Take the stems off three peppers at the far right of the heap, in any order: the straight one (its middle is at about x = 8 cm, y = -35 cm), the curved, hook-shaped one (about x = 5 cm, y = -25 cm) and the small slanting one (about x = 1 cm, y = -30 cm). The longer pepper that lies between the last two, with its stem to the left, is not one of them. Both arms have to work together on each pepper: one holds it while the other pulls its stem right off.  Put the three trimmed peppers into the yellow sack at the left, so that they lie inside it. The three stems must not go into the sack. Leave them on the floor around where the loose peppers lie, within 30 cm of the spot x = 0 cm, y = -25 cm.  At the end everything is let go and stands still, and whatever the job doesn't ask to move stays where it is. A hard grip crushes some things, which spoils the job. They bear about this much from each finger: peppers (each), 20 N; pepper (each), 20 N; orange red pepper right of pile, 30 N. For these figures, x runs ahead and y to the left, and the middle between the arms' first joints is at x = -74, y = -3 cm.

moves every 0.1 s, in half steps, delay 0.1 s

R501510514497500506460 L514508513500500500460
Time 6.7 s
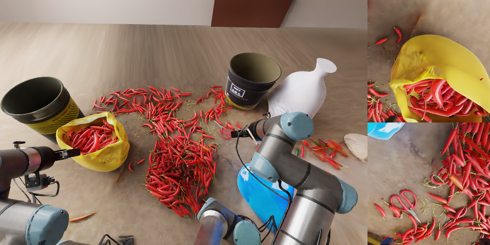C555 R566658343492588546401499484088 L386652315491586551402501481087

R501520529494498509460 L528516526500502500460
R503546562486496522460 L559534552498502500460
R503564590480494531490 L585550577498504500490
R506588621474492542460 L615566603496504499466
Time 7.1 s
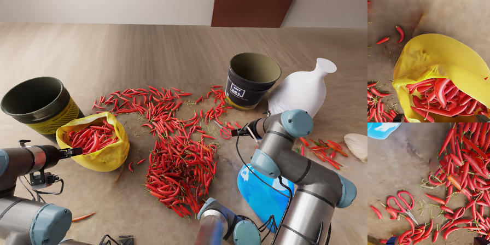C555 R566661348487589543402493484063 L391654318492586551402501482060

R508604642470492551460 L636578621496506501481
R507616656465490556468 L652586632496506501494
R508622664464490560468 L661590640496508501494
R509626671462490560471 L664594643496508501500
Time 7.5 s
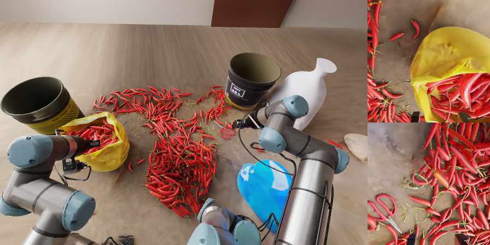C555 R567674365466589530406471482032 L407663333493587549401501484041

R508628672462490562484 L666594643496508499500
R508620662465490558500 L668596644496508499500
R508612652467492555500 L668592646496506499500
R505592623473492544500 L668592646496506499500
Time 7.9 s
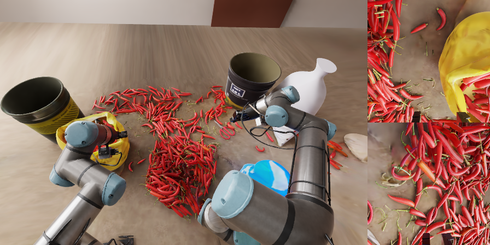C555 R568688385444581515417446485015 L426675350494588548401501487041

R504572596480494533500 L668594646496506499500
R502548564486496522500 L668594646496508501500
R501530539492498513500 L668594648496508501500
R500516520497500507500 L668594648496508501500
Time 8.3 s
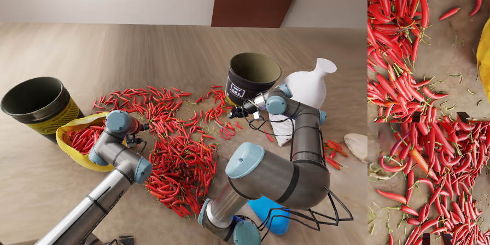C555 R569696396433574507426434488015 L449687370496589546400500490041

R500508510 L668594648496508499500
R499504506 L668596648496506499500
L668596648494506499500
L670596646494506499500
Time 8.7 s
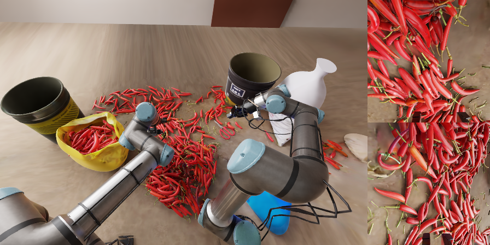C555 R569697396432573507427433489015 L466697385497589545400500493041

L670596646494508499500
L668596646496508499500
L668596646496508499500
L668596646496508501500
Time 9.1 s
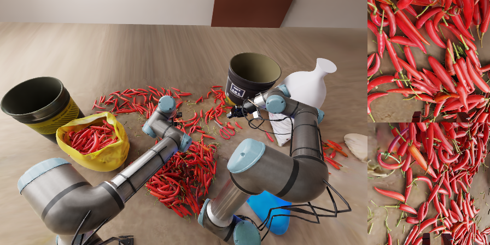C555 R569697397432573507427433489015 L486708403498590543400500496041

L668598646496508501500
L666598645496508501500
L666598645496508501500
L656592635496506499500
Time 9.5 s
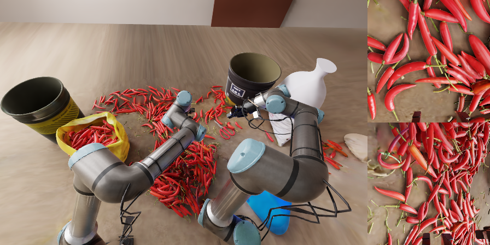C555 R569697397432573507427433489015 L506719421499591541400500499041

L645586627496506499500
L617570601496504499500
L593556579
L560538550
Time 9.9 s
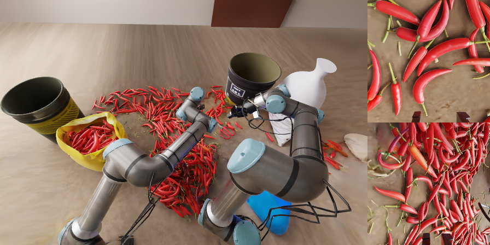C555 R569697397432573507427433489015 L522728435500592540400500501041

L537524529
L519516516
L511510508
L506506503
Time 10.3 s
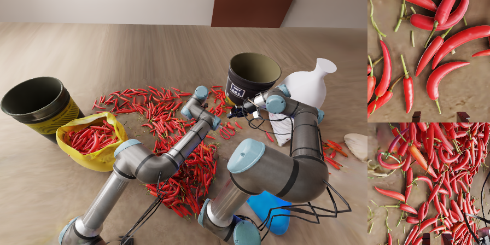C555 R569697397432573507427433489015 L526731439500592539400500501041

L504504501
hold
hold
hold
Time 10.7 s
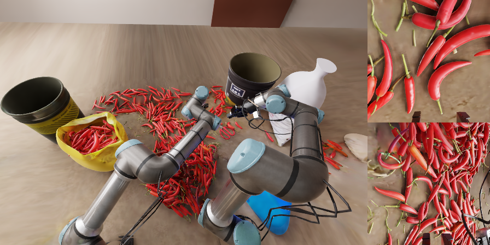C555 R569697397432573507427433489015 L527731439501592539400500502041

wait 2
L499516504500502500489
L499532508502502500489
L497564518502504500489
L495594526504504501490
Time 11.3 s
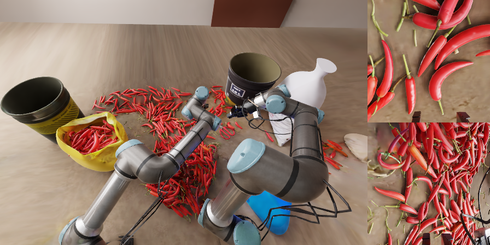C555 R569697397432573507427433489015 L527733439501592539400500502033

L494614531504504501500
L493626535506504501500
L493616535
L494604533
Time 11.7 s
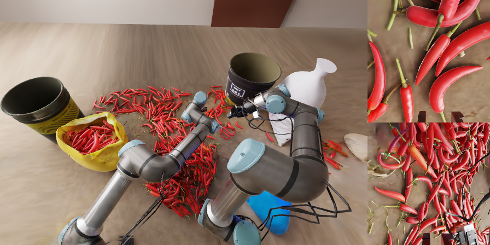C555 R569697397432573507427433489015 L527747443501591541400500504030

L494582529
L497562528
L496542520
L497526514
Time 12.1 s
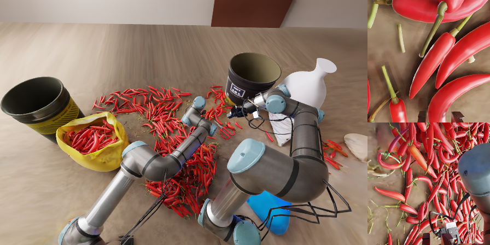C555 R569697397432573507427433489015 L527757446501591542400499505030

L496514509
L497506506
L497502504
L497500504
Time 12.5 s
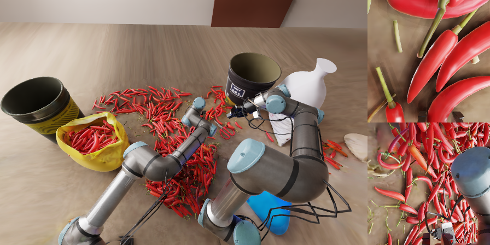C555 R569697397432573507427433489015 L527758447501591542400499505030

L497500504
hold
hold
hold
hold
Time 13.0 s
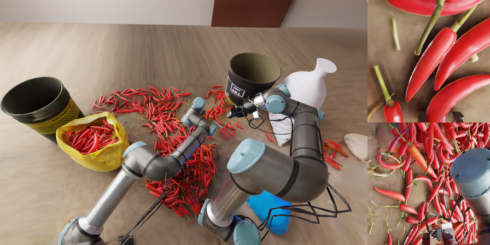C555 R569697397432573507427433489015 L527758448501591542400499504030

R500500500500500500525 L500500498500500500486
R500500500500500500525 L500500498500500500486
R500500500500500500525 L500500498500500500486
R500500500500500500525
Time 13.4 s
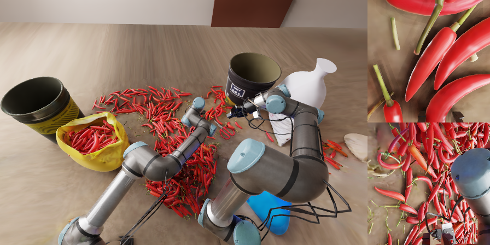C555 R569697397432573507427433489024 L527759448501591542400499504020

R500500500500500500516 L500480500502500498500
L500460500506500499500
L500420500511500498500
L502384500517500497500
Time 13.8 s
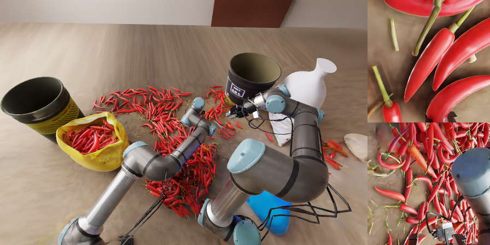C555 R569697397432573507427433489040 L526756447501590543400500504016

R484504511500500502500 L486364487519502487500
R466508520499500504500 L468352474520504479500
R426516547498500512500 L439362448517506463500
R389524569497500516500 L410372428514508448500
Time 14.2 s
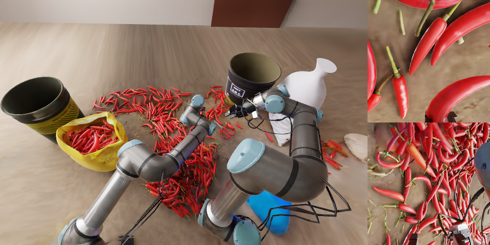C555 R566698398431572507428432489040 L524741446507587550400505505016

R352532592496500522500 L389384410510510435500
R327538608495500526500 L377390397507512428500
R309542617494500529500 L377398397507512430500
R300544621494500529500 L384406401507512432500
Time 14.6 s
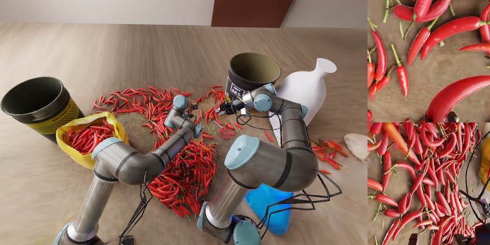C555 R549702409425566506434426490040 L511728436531579552405531510016

R295544624494500531500 L405422419506510446500
R293544626496498532500 L427438435504508456500
R294546620496498530500 L451458458503506472500
R295550614497500528500 L470472474501504482500
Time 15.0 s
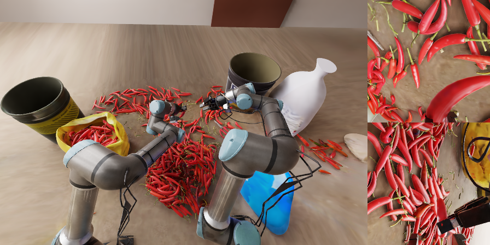C555 R524707424417556505444417492040 L500719426550569552415550514016

R317554586496500522500 L484484487502502490500
R338556561497500514500 L493490495
R369552536499500508500 L496492497
R397546519 L498494500
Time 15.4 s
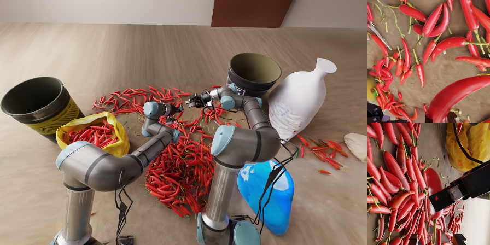C555 R503713434413549504451413493040 L499718424553567552417554515016

R431532509 L500496500
R457522504 L500496502
R477514502
R488508500
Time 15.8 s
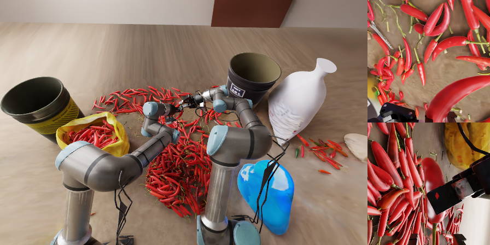C555 R495717436412548504452413492040 L498717424553567552417554515016

R494504501
R498504500
hold
hold
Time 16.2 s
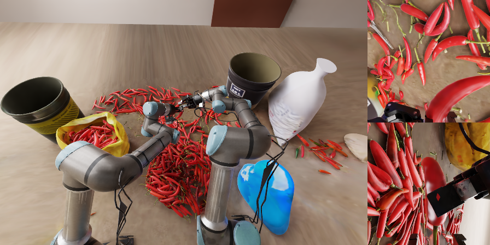C555 R494717436412548504452413492040 L498717425553567552417554515016

hold
hold
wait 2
R498500500500500500460
R496500499500500500460
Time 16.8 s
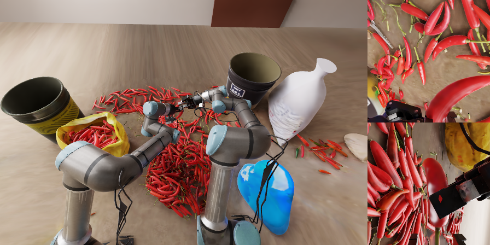C555 R494718436412548504452413493040 L498717425553567552417554515016

R496500501500500500460
hold
R496500501500500500469
R498500502500500500485
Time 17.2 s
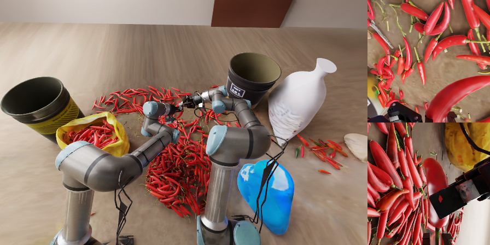C555 R494718435412548504452413493003 L498717425553567552417554515016

R497500507
R497500514
R495498526
R496498534
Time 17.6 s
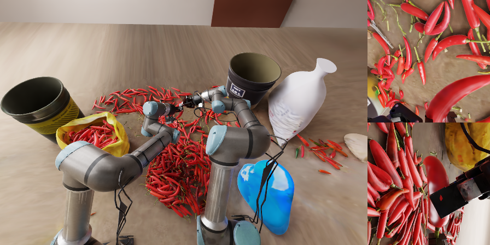C555 R494718436412548504452413493003 L498717425553567552417554515016

R494498544
R493498548
R495498540
R495500528
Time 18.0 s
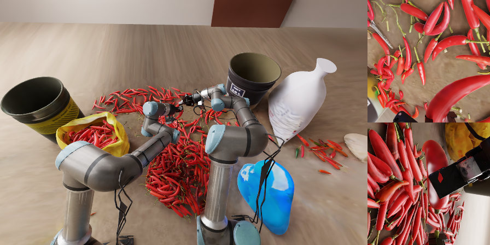C555 R493718442412548504452413493003 L498717425553567552417554515016

R497500516
R499500508
hold
hold
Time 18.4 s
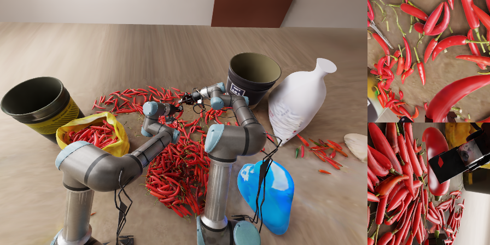C555 R493718443412548504452413493003 L498717425553567552417554515016

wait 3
R516504493501500492497 L485496491498494502500
R533510488503500484497 L468492484495486503500
R564520475504500468497 L431480465489470506500
R592524466509500455497 L399464451484456509500
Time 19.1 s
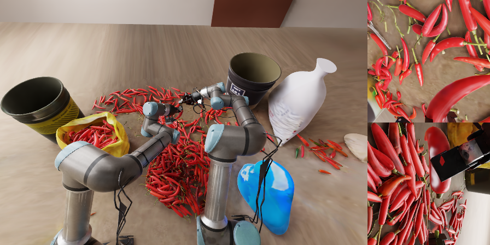C555 R494719443414551504449415492003 L496717423551568553416553512016

R611532460508500445497 L366454432479440512500
R625536454509500439497 L342448421475430514500
R633538452510500435497 L327444413473424515500
R638538451511500433497 L318442407472420517500
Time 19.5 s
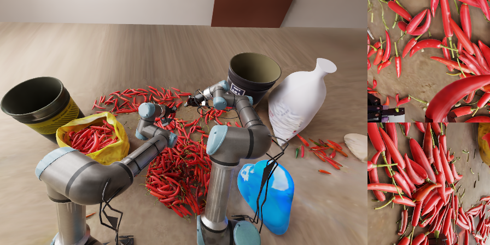C555 R507723438428569506431429490003 L480712416533576556414549485016

R639538451513500431497 L313440404472418517500
R639536451513500431497 L311438401472416517500
R639536451513500431497 L309438399472416517500
R642536449511500431497 L307438399472416517500
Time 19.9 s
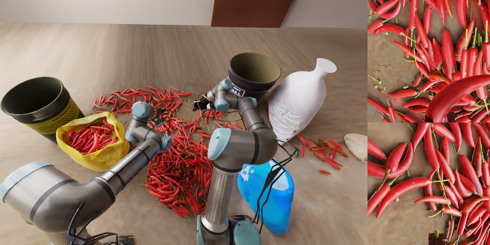C555 R523729432450586509413452486003 L458706404508584554422539452016

R642536449511500431497 L307438399472416517500
R642534449511500433497 L307438399472416517500
R633544452510500435497 L305440398472418517500
R625552454509500439497 L305438400472420517500
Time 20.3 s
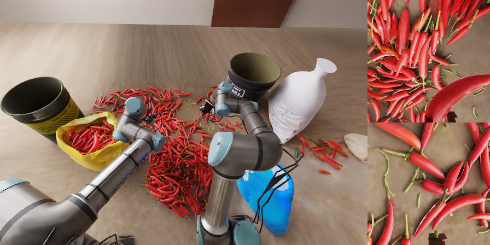C555 R540733426476596513404478485003 L435699392485590541441526423016

R596576465509500453497 L301446401475424516500
R568596474506500467497 L296452403475426516500
R542604483504500480497 L292462406477434514500
R522610490502500488497 L287472409479438512500
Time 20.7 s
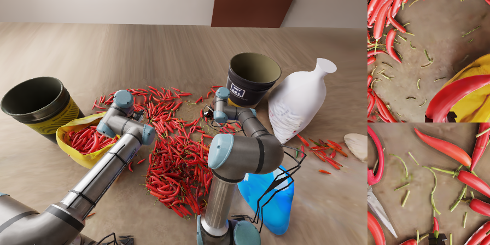C555 R551743422495598517401497485003 L412694381469592523467513406016

R511598494 L286480413482444511500
R505582495 L288486417484448511500
R503556496 L310496426486456510500
R501536496 L333504436488462508500
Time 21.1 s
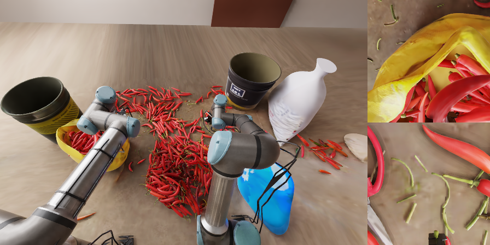C555 R552754422497598517401500485003 L386692371461592508489504401016

R500520498 L377532452491472506500
R500510498 L415560468493480505500
R500506498 L449572480497488504500
R500504498 L470578488498494502500
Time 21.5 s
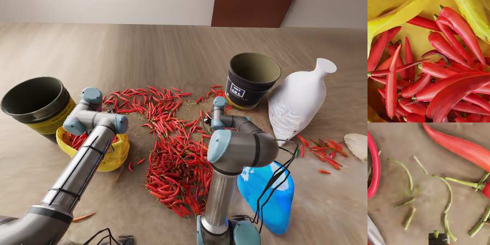C555 R552756422497598517401500485003 L372696365458591500500500400016

L483558495
L491538496
L494522499
L496510499
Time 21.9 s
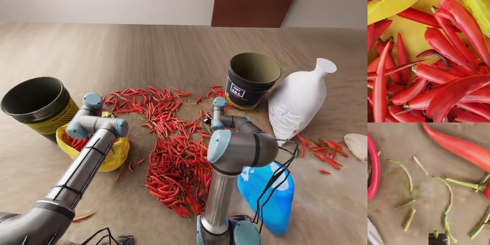C555 R552756421498599517401500485003 L371703364458591499501499400016

L498506500
hold
hold
hold
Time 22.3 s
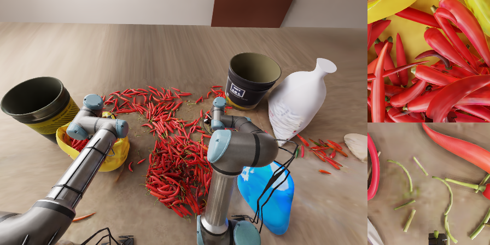C555 R552756421498599517401500485003 L371704364458591499501499400016

hold
hold
R500498500500500500514 L500498500500500500521
R500498500500500500512 L500498500500500500521
R500478500500500500512 L500478500500500500521
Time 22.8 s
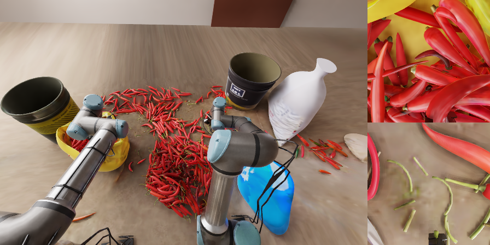C555 R552756421498599517401500485003 L370704364458591499501499400016

R500458500500500500512 L500458500500500500521
R500412502500500500508 L507428503502502500509
R502372502 L515404507
R508336491502502511500 L544416516502512500500
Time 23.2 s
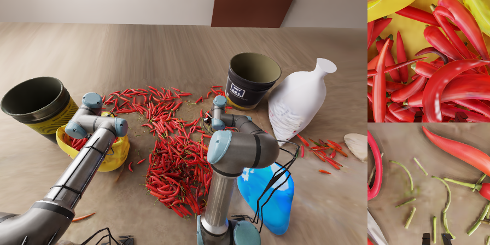C555 R552750421497599516401500485015 L371699364458591499501499400037

R516312479503502519500 L572434526504522501500
R530316459503504537500 L615462540504534503500
R541328443505504552500 L649482550506546503500
R550346428504506564500 L678500562505554505500
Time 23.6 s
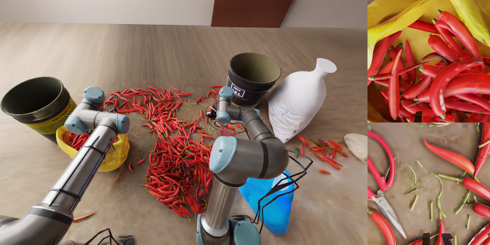C555 R555727417485597517402487485015 L383692369457590505489501401037

R556362417507506572500 L695512567505558505500
R559370411506508576500 L704526573505560505500
R560374409508508579500 L709536578505558505500
R559384415506508574500 L708550582503556505500
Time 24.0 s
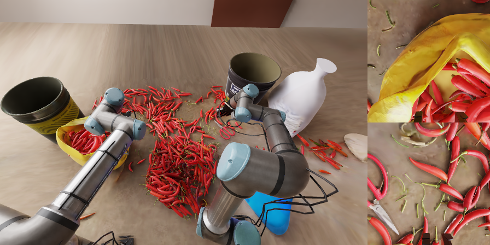C555 R561713408460590519408462487015 L403694376458589516468502405037

R556392421507508571500 L708558584503554505500
R544412437506506556500 L707564588503554505500
R536430452506506544500 L707566590505554505500
R524452468503504529500 L707568592506552503500
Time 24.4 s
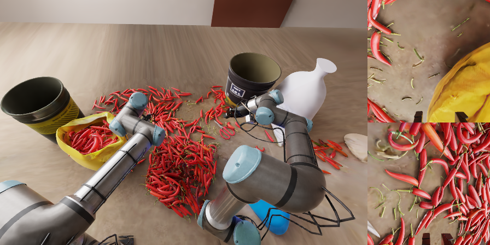C555 R567701399438575522422439488015 L427701387461588527447502415037

R516470481503504517500 L707570592506552503500
R508484489500502508500 L707570592506552503500
R505490495 L707570592506552503500
R502496498 L707570592503552505500
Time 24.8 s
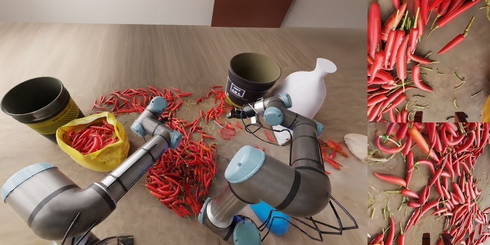C555 R569698397433570524426433489015 L452709398467587536430503428037

L707570590503552505500
L707570590503552505500
L707570590505552505500
L707572590506552503500
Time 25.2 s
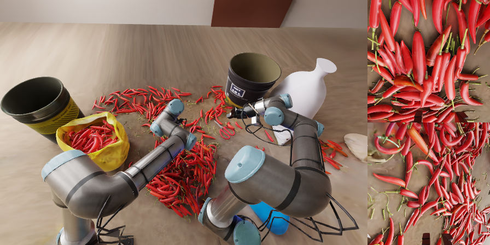C555 R569698397433570524426433489015 L476718409473586544416502445037

L707572590506552503500
L707572590504552503500
L709572590504552503500
L709572590503550505500
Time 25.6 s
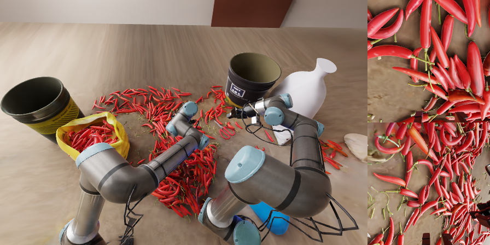C555 R569698397433570524426433489015 L500726420482585550407502464037

L707572590505550505500
L696568584505548505500
L683564577504546503500
L647552562504538503500
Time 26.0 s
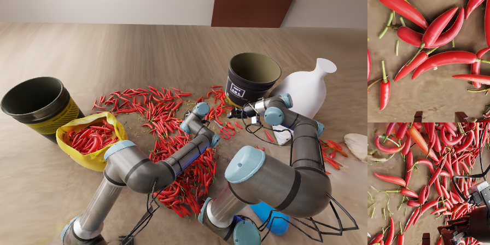C555 R569698397433570524426433489015 L524735431491584554401500484037

L617540548502530500500
L578528531502520500500
L548516517502512500500
L527508507
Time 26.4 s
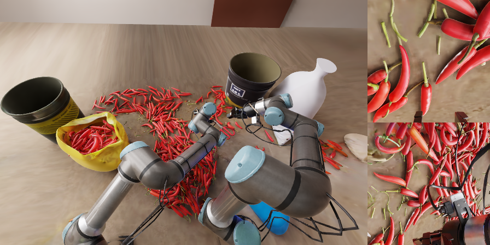C555 R569698397433570524426433489015 L537739436498583556400500496037

L516504503
L510502500
L506500499
L504500501
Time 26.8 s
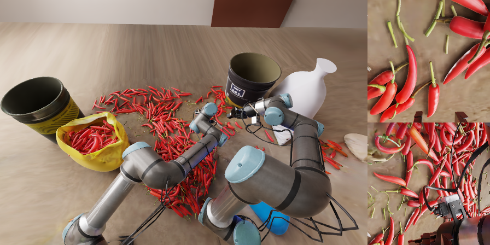C555 R569698397433570524426433489015 L538740437498583556400500497037

hold
hold
hold
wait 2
L498514510498500500489
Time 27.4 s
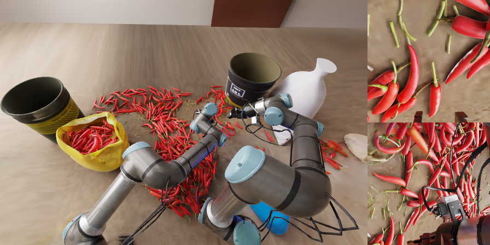C555 R569698397433570524426433489015 L539740437498583556400500497037

L498530520498500500489
L499560540498500500489
L497584558
L496590562
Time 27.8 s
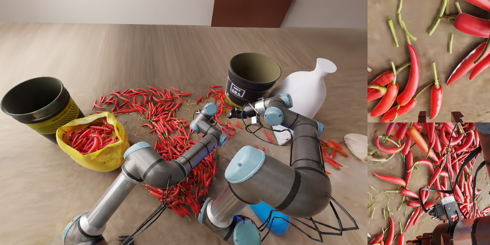C555 R569698397433570524426433489015 L539744440499583556400500497026

L497588560
L497574550
L497562540
L497542528
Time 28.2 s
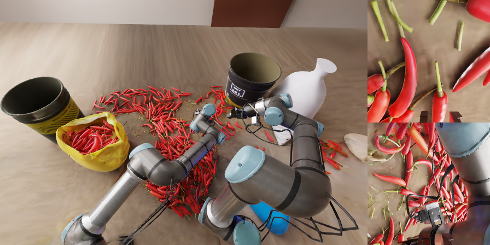C555 R569698397433570524426433489015 L539754446499583556400500497026

L497528518
L496516509
L497508506
L497504504
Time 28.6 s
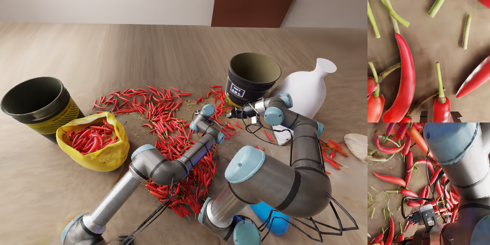C555 R569698397433570524426433489015 L539757448499583556400500497026

hold
hold
hold
hold
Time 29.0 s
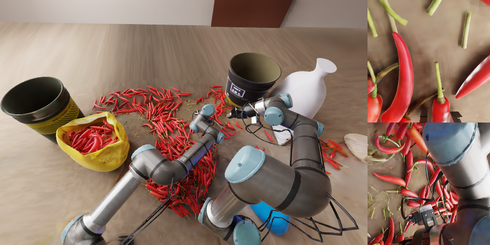C555 R569698397433570524426433489015 L539758449498583555400500497026

hold
R500500500500500500525 L500498498500500500490
R500500500500500500525 L500498498500500500490
R500500500500500500525 L500498498500500500490
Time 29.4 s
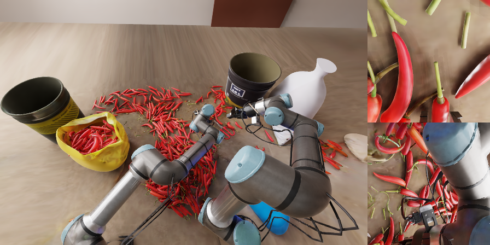C555 R569698397433570524426433489015 L539758449498583555400500497026

R500500500500500500525
R500500500500500500516 L500474500504500501500
L502452500508500500500
L500410500514500501500
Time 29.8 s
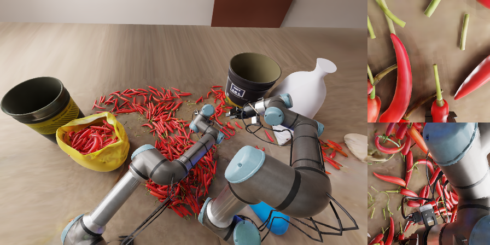C555 R569698397433570524426433489040 L538757449498583556400500497016

L498374498518500499500
R481504503499500504500 L471360482517500487500
R460510507500500508500 L445358467515502474500
R412520516499500516500 L407372442509504455500
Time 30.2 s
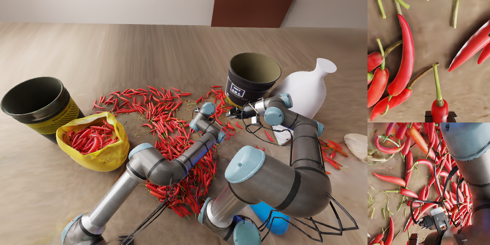C555 R568698397432570524427433489040 L537743448500579561400503497016

R370530522498500522500 L372384425501504439500
R328540529495500528500 L350394409497506428500
R296548533494500531500 L336400398494506422500
R278552535493500535500 L338406398494506424500
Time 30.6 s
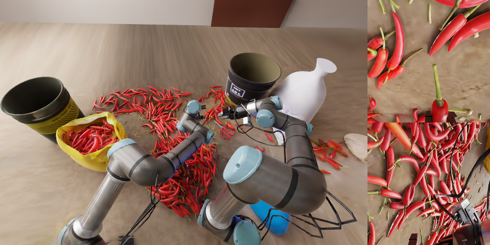C555 R552702400426563523433426490040 L522729439521576561404528499016

R267554538493500537500 L344412399494506426500
R265556537493500535500 L371428417495506440500
R267558538493500535500 L398442434497504453500
R294558533495500526500 L433462457498502469500
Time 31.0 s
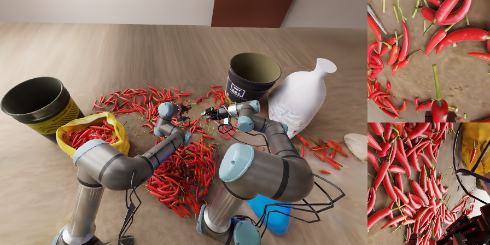C555 R525708406418552522445417492040 L505719428544568559416554500016

R321558530496498520500 L460476474499502482500
R361552523498498512500 L478488488500500490500
R391546518499498506500 L489494494
R426532513 L494496499
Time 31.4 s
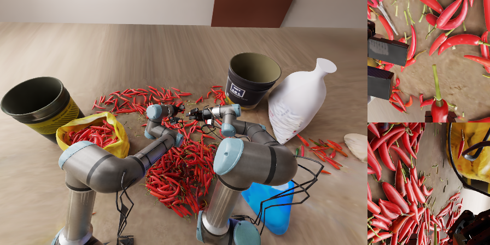C555 R504715409414546521452413493040 L500716425549565558420560500016

R454520508
R475508505
R487502504
R495500503
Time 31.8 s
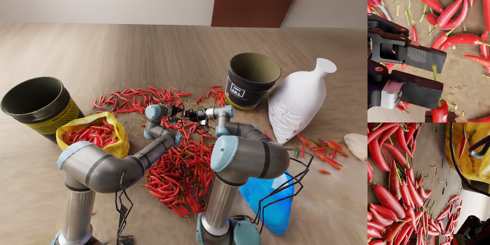C555 R499718410413546521452413493040 L499716425549564559421561500016

hold
hold
hold
hold
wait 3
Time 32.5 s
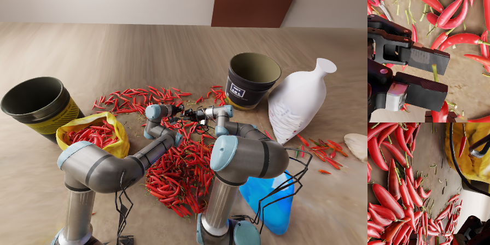C555 R498718410414546520452413493040 L499716425549564559421561500016

R498498500500502500460
R496498501500502500460
R496498501500502500460
R494500499
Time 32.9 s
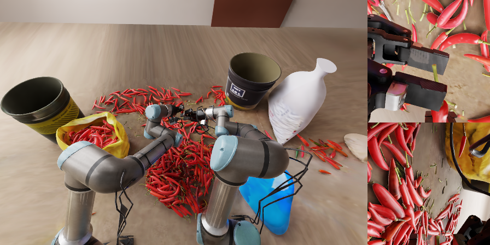C555 R499718410414546521452413493031 L499716425549564559421561500016

R494500497500500500469
R494500497500500500485
R498500491
R499500486
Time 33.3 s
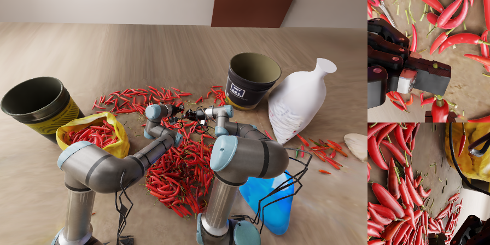C555 R498718410414546521452413493003 L499716425549564559421561500016

R503500474
R504500466
R508498459
R511498453
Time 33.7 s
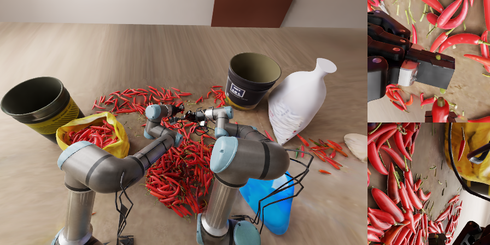C555 R498718407414546521452413493003 L499716425549564559421561500016

R509498463
R507498475
R505498485
R505498493
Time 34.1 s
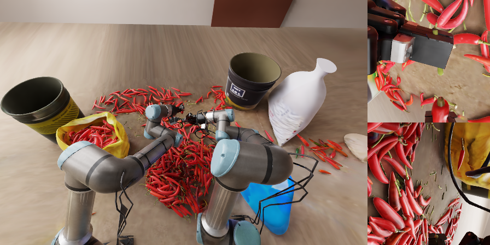C555 R499718403414546521452413493003 L499716425549564559421561500016

R505498497
hold
hold
hold
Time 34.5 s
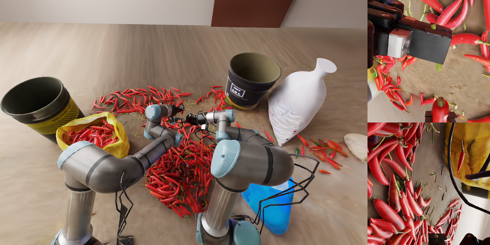C555 R499718402414546521452413493003 L499716425549564559421561500016

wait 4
R517506507502500490497 L484496489497496504500
R534512515503500482497 L468492478495490505500
R568524527507500465497 L427478454492476511500
R595532536510500449497 L393464433489466516500
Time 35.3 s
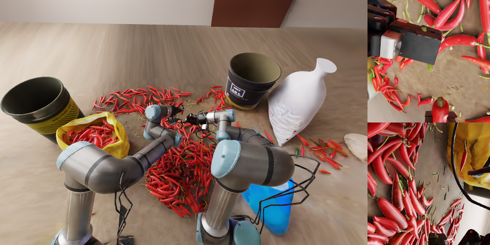C555 R502718403416549522448415492003 L497716424547566559420560497016

R618538543510500437497 L358454410486454522500
R632542547511500429497 L335446394483446525500
R639542549512500427497 L319442382481442527500
R643542549512500425497 L310440377480440529500
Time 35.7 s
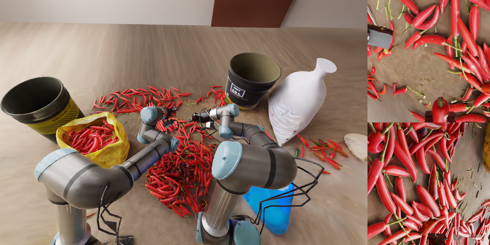C555 R515724408431569524428432489003 L480711413529573562417551478016

R645542552512500425497 L304440374480438531500
R645542552512500423497 L302440371480438531500
R647542552512500423497 L300438371480436531500
R645544552510500423497 L300438371480436531500
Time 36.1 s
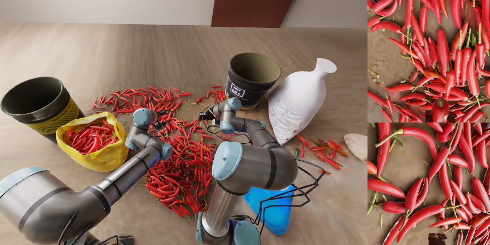C555 R533729414456585528410458486003 L457704398503581559421538452017

R641550551510500425497 L301438369480436531500
R639554551510500427497 L301438369480436531500
R610578541509500443497 L296438372480438531500
R582600530506500456497 L294440374480440529500
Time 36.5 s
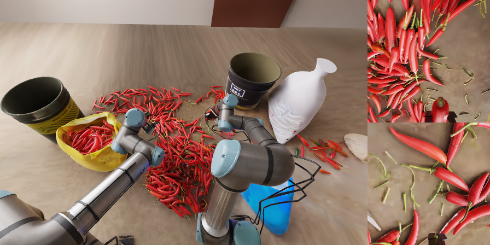C555 R550735420484593532402488485003 L433697383478584549433523430017

R549614519505500472497 L288444381483444527500
R527622509501500484497 L286448384483446527500
R512608502500500492497 L282452394485450524500
R504592501 L281456400485454524500
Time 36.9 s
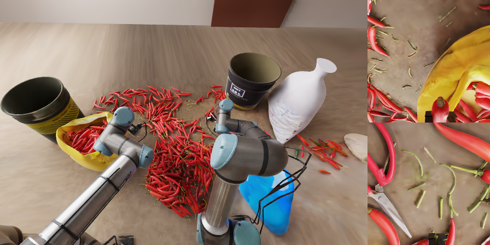C555 R556748423494594534401499485003 L408691369458584535449510415017

R500564498 L301464414488460520500
R500542498 L323472424489466516500
R498524498 L366508442492476511500
R498514498 L404540460495482507500
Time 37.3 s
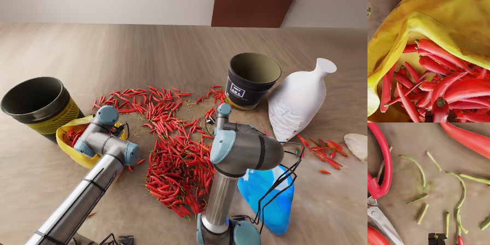C555 R556755423495594534401500485003 L385688359447582523463502407017

R498508498 L442560475497490506500
R498506500 L466572485499494504500
R498506500 L483556493
R498504500 L491538496
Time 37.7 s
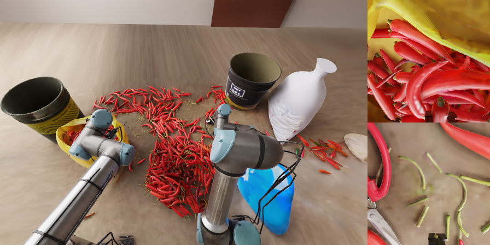C555 R556755422495594533401500485003 L378695356445581519467500406017

L494522497
L496510497
L498504500
hold
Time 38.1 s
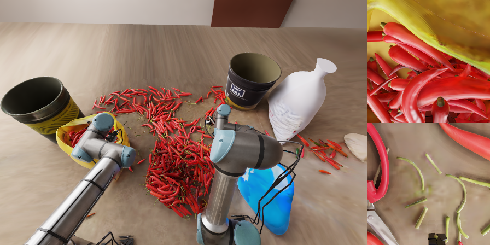C555 R556756422495594533401500485003 L377698356444581519467500406016

hold
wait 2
R502498500502500500514 L500500500500500500518
R502498500502500500512 L500498500500500500518
R502478500502500500512 L500478500500500500518
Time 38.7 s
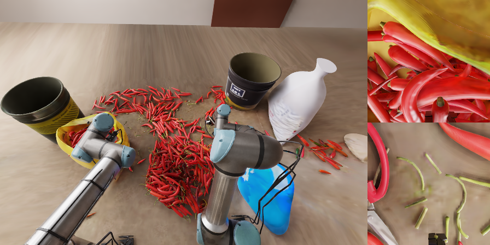C555 R556756422495594533401500485003 L377698356444581519467500406017

R500460500500500500512 L500456500500500500518
R502414500500500500507 L507430503500504500507
R500376500 L515408505500506498500
R506338491496498509500 L542426516498518498500
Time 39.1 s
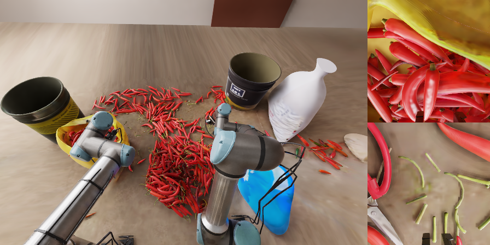C555 R556750422495594533401500485015 L377693356444581519467499406034

R512316478495498517500 L569450525494528497500
R522318457489498535500 L609486539493546497500
R532328439485496548500 L641512551491560496500
R539346424481496559500 L669532564489570496500
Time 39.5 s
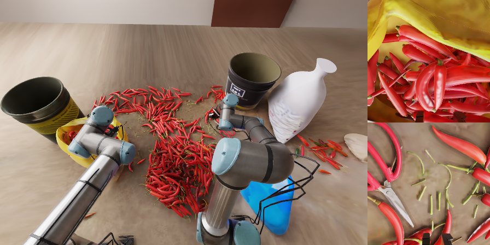C555 R557729419486594530402490484015 L386687359448582525455498411034

R545360415477496567500 L688548572487578495500
R546368409476496571500 L699560580486578497500
R548372405476496575500 L703566587486578497500
R545380411476496571500 L704570593486574497500
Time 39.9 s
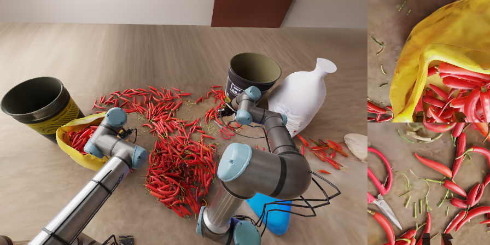C555 R563714409460589520409462484015 L408693368459584535429495430034

R544388417479496567500 L705572598487572495500
R535408433484498554500 L705570602489570496500
R528426448488498543500 L704572604489568496500
R518450467491500527500 L704572604489568496500
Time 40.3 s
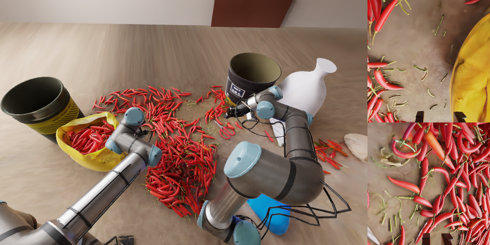C555 R568702399437577512422439487015 L432702380471587540412492454034

R512468480495500515500 L706572606489568496500
R506482491497500507500 L706572606489568496500
R503492496 L706572606489568496500
R502496498 L706574604489568496500
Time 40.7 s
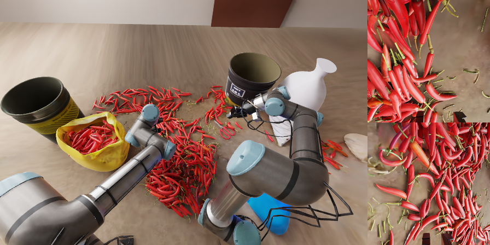C555 R569698397433573510426434489015 L456711393484589542402492480034

L704574604489568496500
L704574604489568496500
L704574604489568496500
L704574604491568496500
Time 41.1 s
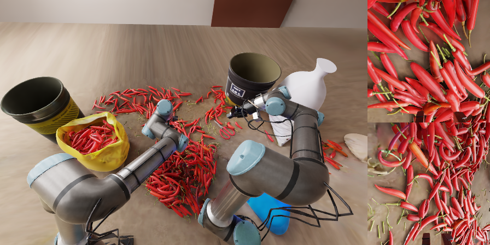C555 R569697397432573510426433489015 L480720405497592540401494508034

L705574602491568496500
L705574602489568496500
L705574602489568496500
L694570595489564496500
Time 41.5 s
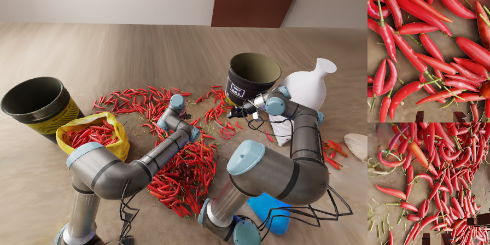C555 R569698397432573510426433489015 L504728418509593535407496536034

L683568589491560496500
L648556570492550499500
L618544555494540499500
L577530535496526499500
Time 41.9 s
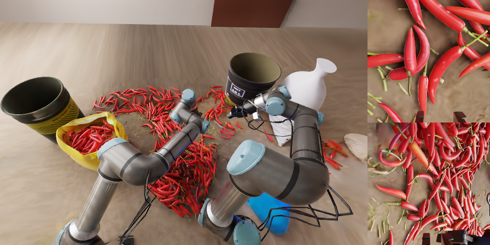C555 R569698397432573510426433489015 L526736429518594527419499558034

L547518519498516500500
L527510509498508500500
L516504503
L510502500
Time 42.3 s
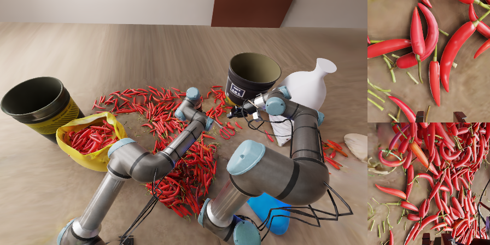C555 R569698397432573510426433489015 L530738431520595526421500562034

L506500499
L504500499
hold
hold
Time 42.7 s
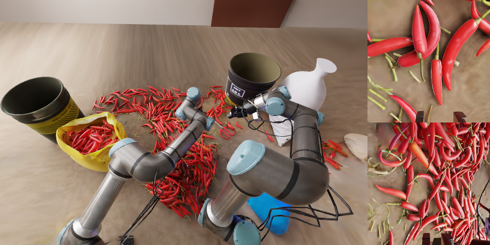C555 R569698397432573510426433489015 L531738431520595525422500562034

hold
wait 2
L503518505500500500489
L506534509500500500489
L513568519500500500489
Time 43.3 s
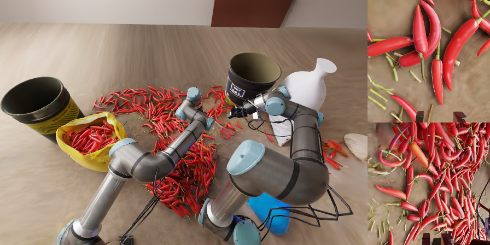C555 R569698397432573510426433489015 L531739431520595525422500562034

L519594528
L521600528
L521598528
L518582524
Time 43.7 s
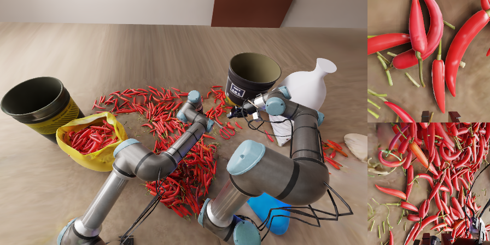C555 R569698397432573510426433489015 L533751434520595525422500562023

L515568519
L516546511500506500500
L517528505500514500500
L520516500500522500500
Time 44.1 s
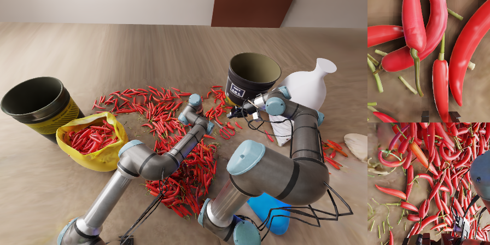C555 R569698397432573510426433489015 L535757436520595525422500563023

L521508496500528500500
L522504494500528500500
L522502492500530500500
L514502490498524502500
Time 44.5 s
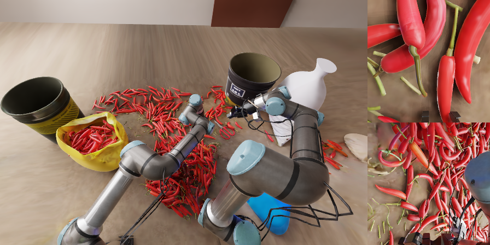C555 R569698397432573510426433489015 L538758435523595523430500571023

L508502489497518504500
L495502485495512507500
L485502481492506511500
L478502476490502512500
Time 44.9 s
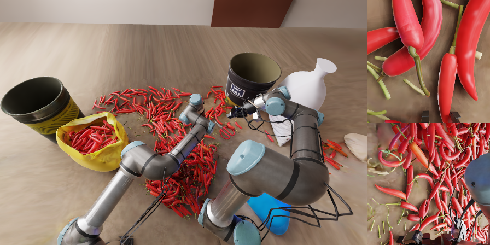C555 R569698397432573510426433489015 L538758434523595519435500576023

L474500475487500514500
L474498475487498514500
L474494477490498512500
L481494482492498509500
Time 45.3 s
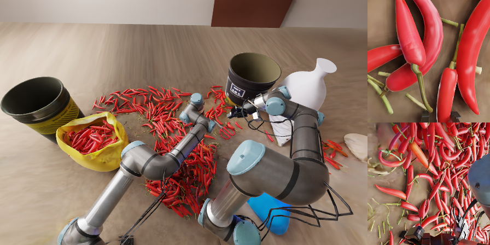C555 R569698397432573510426433489015 L535759431517598514435500576023

L488494490495498507500
L493494495
L496494497
L498496500
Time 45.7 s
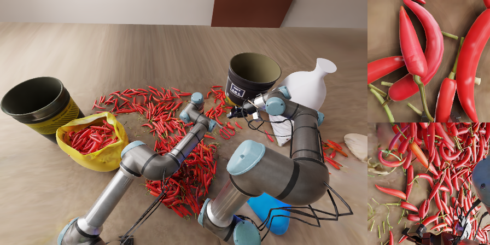C555 R569698397432573510426433489015 L534759429514598512435500576023

hold
hold
hold
hold
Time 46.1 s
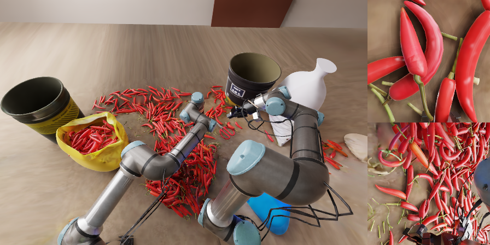C555 R569698397432573510426433489015 L533758429514598512435500576023

R500500500500500500525 L500500500500500498490
R500500500500500500525 L500500500500500498490
R500500500500500500525 L500498500500500498490
R500500500500500500525
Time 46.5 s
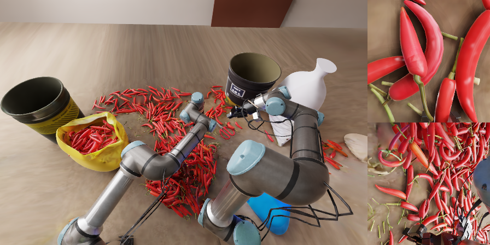C555 R569698397432573510426433489023 L534759429514598512435500576017

R500500500500500500517 L509476506
L516460511
L518422514507500493500
L514396513510500490500
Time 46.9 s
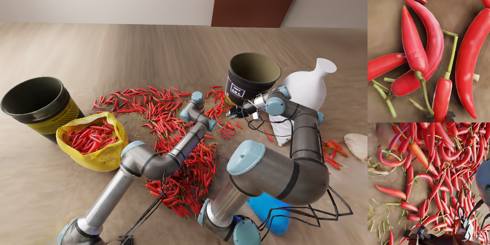C555 R569698397432573510426433489040 L535755430515598512435500576014

R479504504499500504500 L493378507506484479500
R460510509499500508500 L471358505502470468500
R411520518499500516500 L437370500488444455500
R369534526496500522500 L409388497475424447500
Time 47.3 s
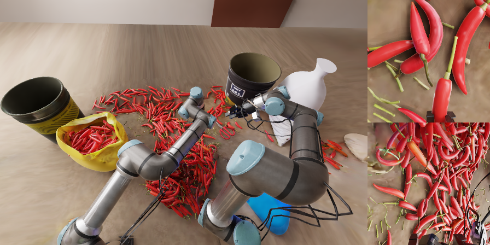C555 R566698398431572510427432489040 L534742431523596516429506570014

R327544535495500528500 L387402493463408438500
R297552539494500533500 L371410492456396433500
R278556542493500535500 L363414491450390430500
R268558544493500537500 L357414489448386429500
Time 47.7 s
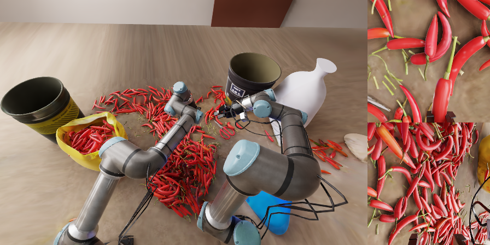C555 R545703402423563509436424490040 L520730431542590515413535536014

R268560542493500537500 L363420491450392432500
R269562540493500535500 L370424490453398436500
R297562531495500528500 L394438492463418448500
R323564524496500520500 L416450492471434458500
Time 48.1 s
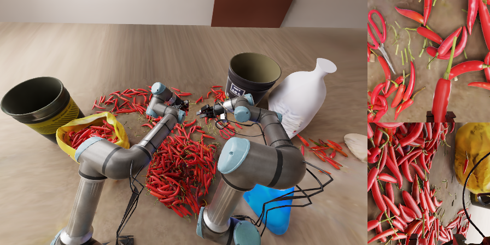C555 R518709408415552508448415492040 L504721430558579520421561488014

R359558514496500511500 L444466496481456472500
R388552510497500506500 L466478498489474484500
R426538504 L482488499494486491500
R455526502 L490492500497494495500
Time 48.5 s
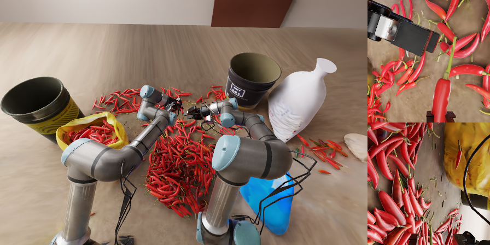C555 R502715410412548508452413492040 L498718429563574525432567470014

R476516499 L496496501
R488510498 L498496502
R494508499
R498506498
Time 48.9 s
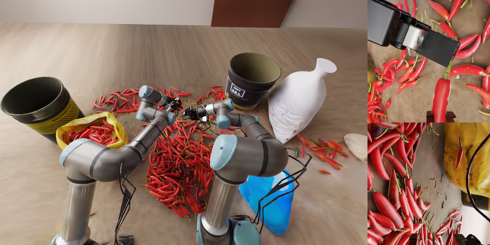C555 R498717410412548508452413493040 L497718429563574525433568469014

R500504498
hold
hold
hold
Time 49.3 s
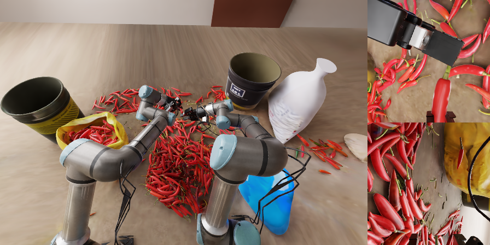C555 R498718410412548507452413493040 L497717429563573525433568469014

hold
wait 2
R500500502500500500460
R497500504500500500460
R496500501500500500460
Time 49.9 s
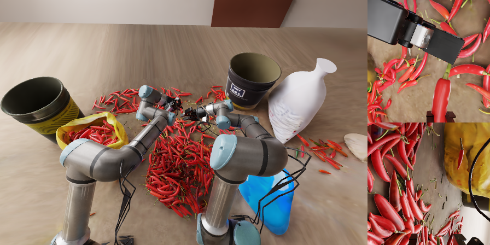C555 R498718410412548507452413493040 L497717429563574525433568469014

R496500501
R496500501502500500469
R496500499502498500485
R497502493
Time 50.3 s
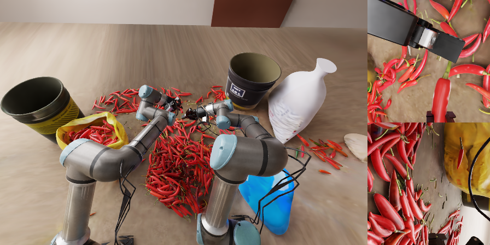C555 R498718410412548508452413493003 L497717429563574525433568469014

R499502486
R503502474
R504502466
R506498456
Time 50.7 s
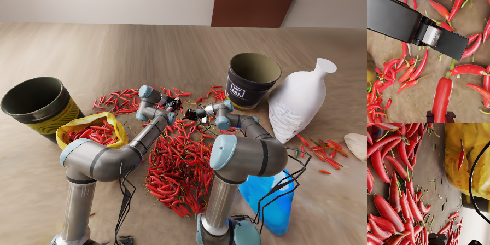C555 R498718408412547507452413492003 L498717429563574525433568469014

R509498453
R507498461
R507498473
R505498485
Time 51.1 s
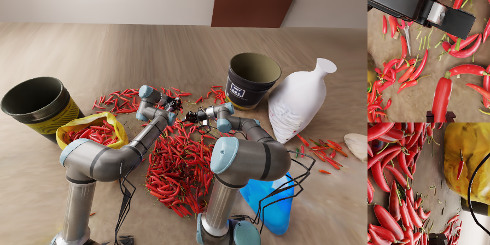C555 R499718403412547507452412492003 L497717429563574525433568469014

R503498493
R503498496
hold
hold
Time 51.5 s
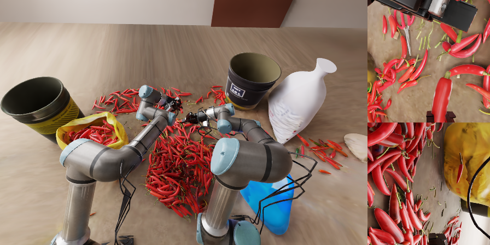C555 R499718402412548507452413492003 L497717429563574525433568469014

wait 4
R519506506500500490498 L484496489497496504500
R538512513502500480498 L468490478495494505500
R572524526505502464498 L432478453490486510500
R601530537508502449498 L399468430487480516500
R622538545509500439498 L365458407482472521500
R637540550511500431498 L342450389479468525500
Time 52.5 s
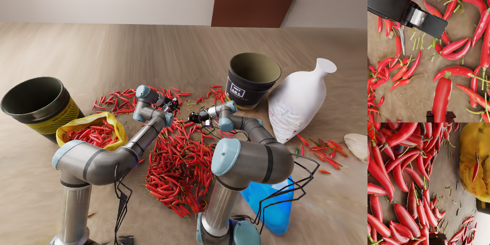C555 R508721405421561508439422491003 L489715423558578525432563462014

R645542552511500429498 L326446378476466528500
R649542554514500427498 L317444370474464530500
R650540555514500425498 L313442367474462530500
R652540555514500425498 L312442365474462530500
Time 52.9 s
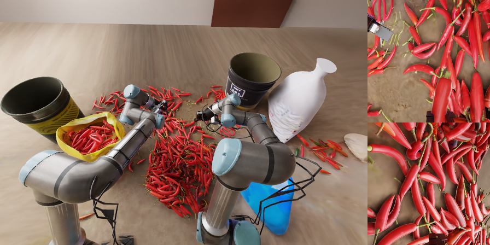C555 R525727411442581511418444487003 L468708409545586524432550446014

R652542555512500425498 L312442365474462530500
R650542555512500425498 L310442364472462529500
R649546554512500427498 L310442364472462529500
R645550554512500427498 L310442364472462529500
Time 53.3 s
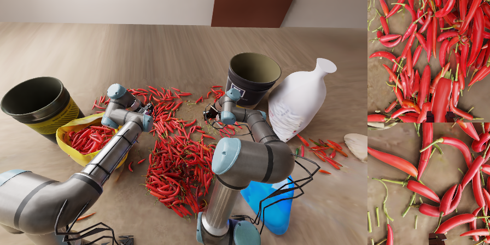C555 R544732417470594516405472485003 L446701393530593520437535431014

R618574545509500441498 L307444366474464530500
R589598533507500454498 L305446370474464530500
R557614523506500471498 L297452378477468526500
R532624512503500484498 L292458385479470525500
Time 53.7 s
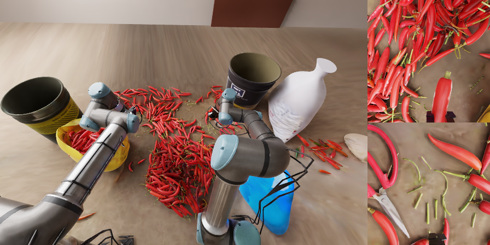C555 R558740422493598520401496485003 L423694377516598513445520419014

R515612505501500492498 L283466396482474521500
R506596501 L278472403484476519500
R500566500 L277476411485478517500
R498544500 L278478415485480515500
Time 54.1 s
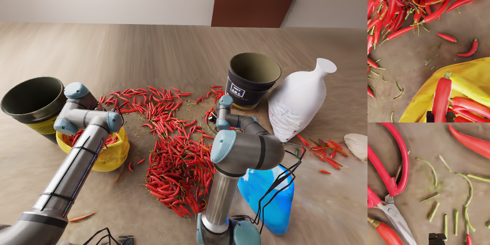C555 R560753423496598521401500485003 L397691365506600507453509412014

R498526500 L302484428487482514500
R498514500 L324490438490484512500
R496510499 L370522453492488509500
R496506499 L408552468495492507500
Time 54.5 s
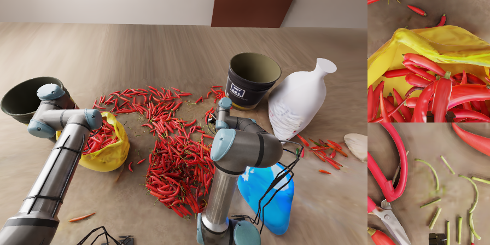C555 R560755423497598521401500485003 L374689357500600502459502409014

R496506499 L444568481497496504500
R498504500 L470578488
L483560495
L493542497
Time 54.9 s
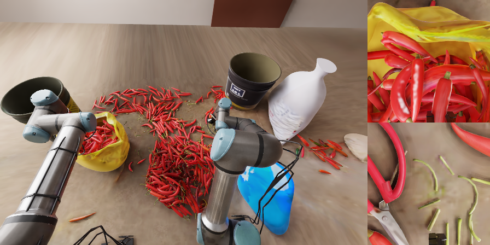C555 R559756423496598520401500485003 L367697354499600501461500408014

L494524499
L496514499
L498508500
L498506500
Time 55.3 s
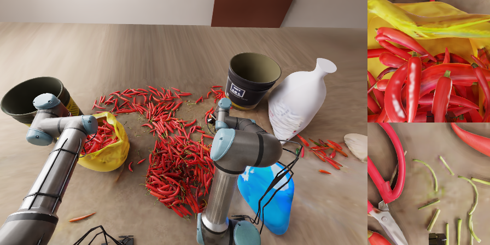C555 R559756423496598520401500485003 L367699354499600501461500408014

hold
hold
hold
hold
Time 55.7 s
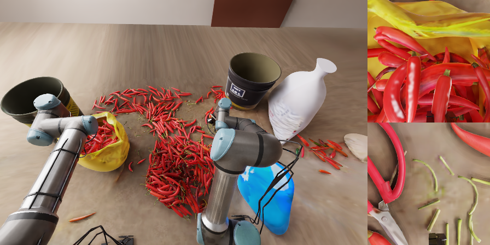C555 R559756423496598520401500485003 L367700354499600501461500408014

hold
hold
R500498500500500500514 L500498500500500500514
R500496500500500500513 L500496500500500500514
R500480500500500500513 L500478500500500500514
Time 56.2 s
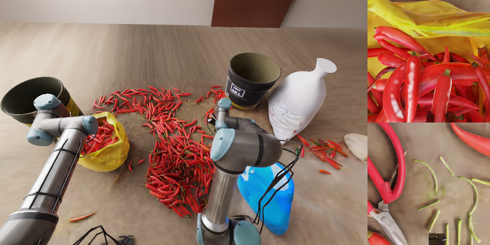C555 R559756422496598520401500485003 L367700354499600501461500408014

R500464502500500500513 L500460500500500500514
R500428502500500500508 L506416503
R500398502 L509378504
R500360500 L524354504
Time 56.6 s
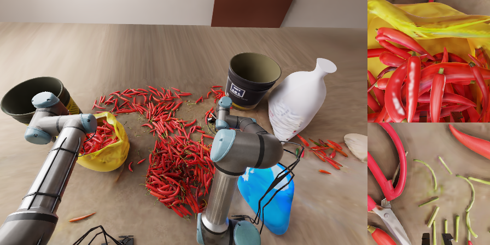C555 R559751422496598520401500485016 L367694354499600500461500408028

R500332498 L539342507
R502328488 L540362505
R504334480 L540384505
R504364476 L528422503
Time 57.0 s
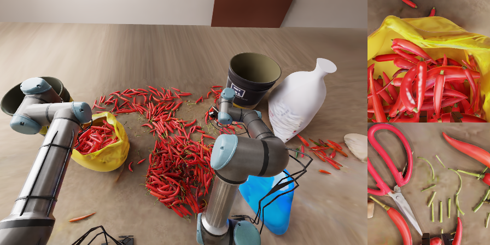C555 R560730422496598520401500485016 L371676355499600500461500408028

R504394476 L518450501
R503430482 L512472500
R502458488 L506484501
R501478494 L504490501
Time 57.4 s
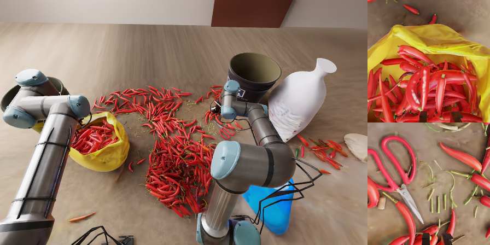C555 R560720419496598520401500485016 L372672355499600500461500408028

R500490498 L504494501
R500496500 L502496500
hold
hold
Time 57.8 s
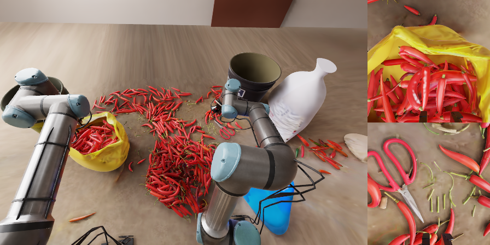C555 R560718419496598520401500485016 L373671355499600501461500408028

R500504502
R500504502
R500504502
R500504502
R500504500
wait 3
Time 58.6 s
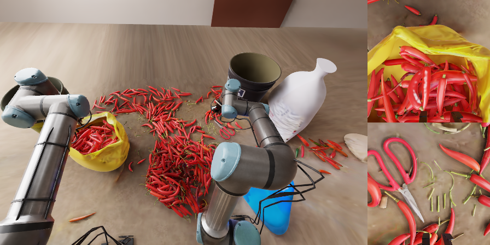C555 R560719419496598520401500485016 L373671355499600501461500408028

hold
hold
hold
hold
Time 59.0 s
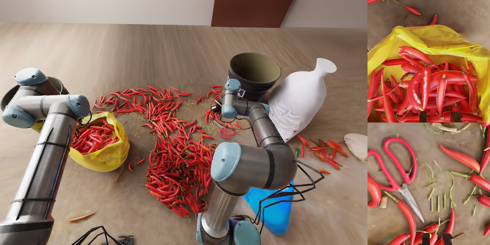C555 R560719419496598520401500485016 L373671355499600501461500408028

hold
hold
hold
hold
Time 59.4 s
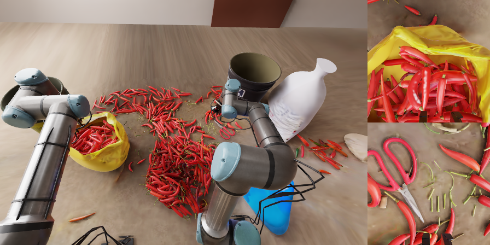C555 R560719419496598520401500485016 L373671355499600501461500408028

hold
hold
hold
hold
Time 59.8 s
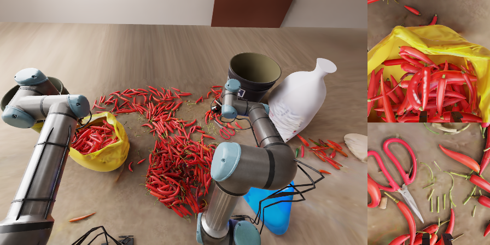C555 R560719419496598520401500485016 L373671355499600501461500408028

done
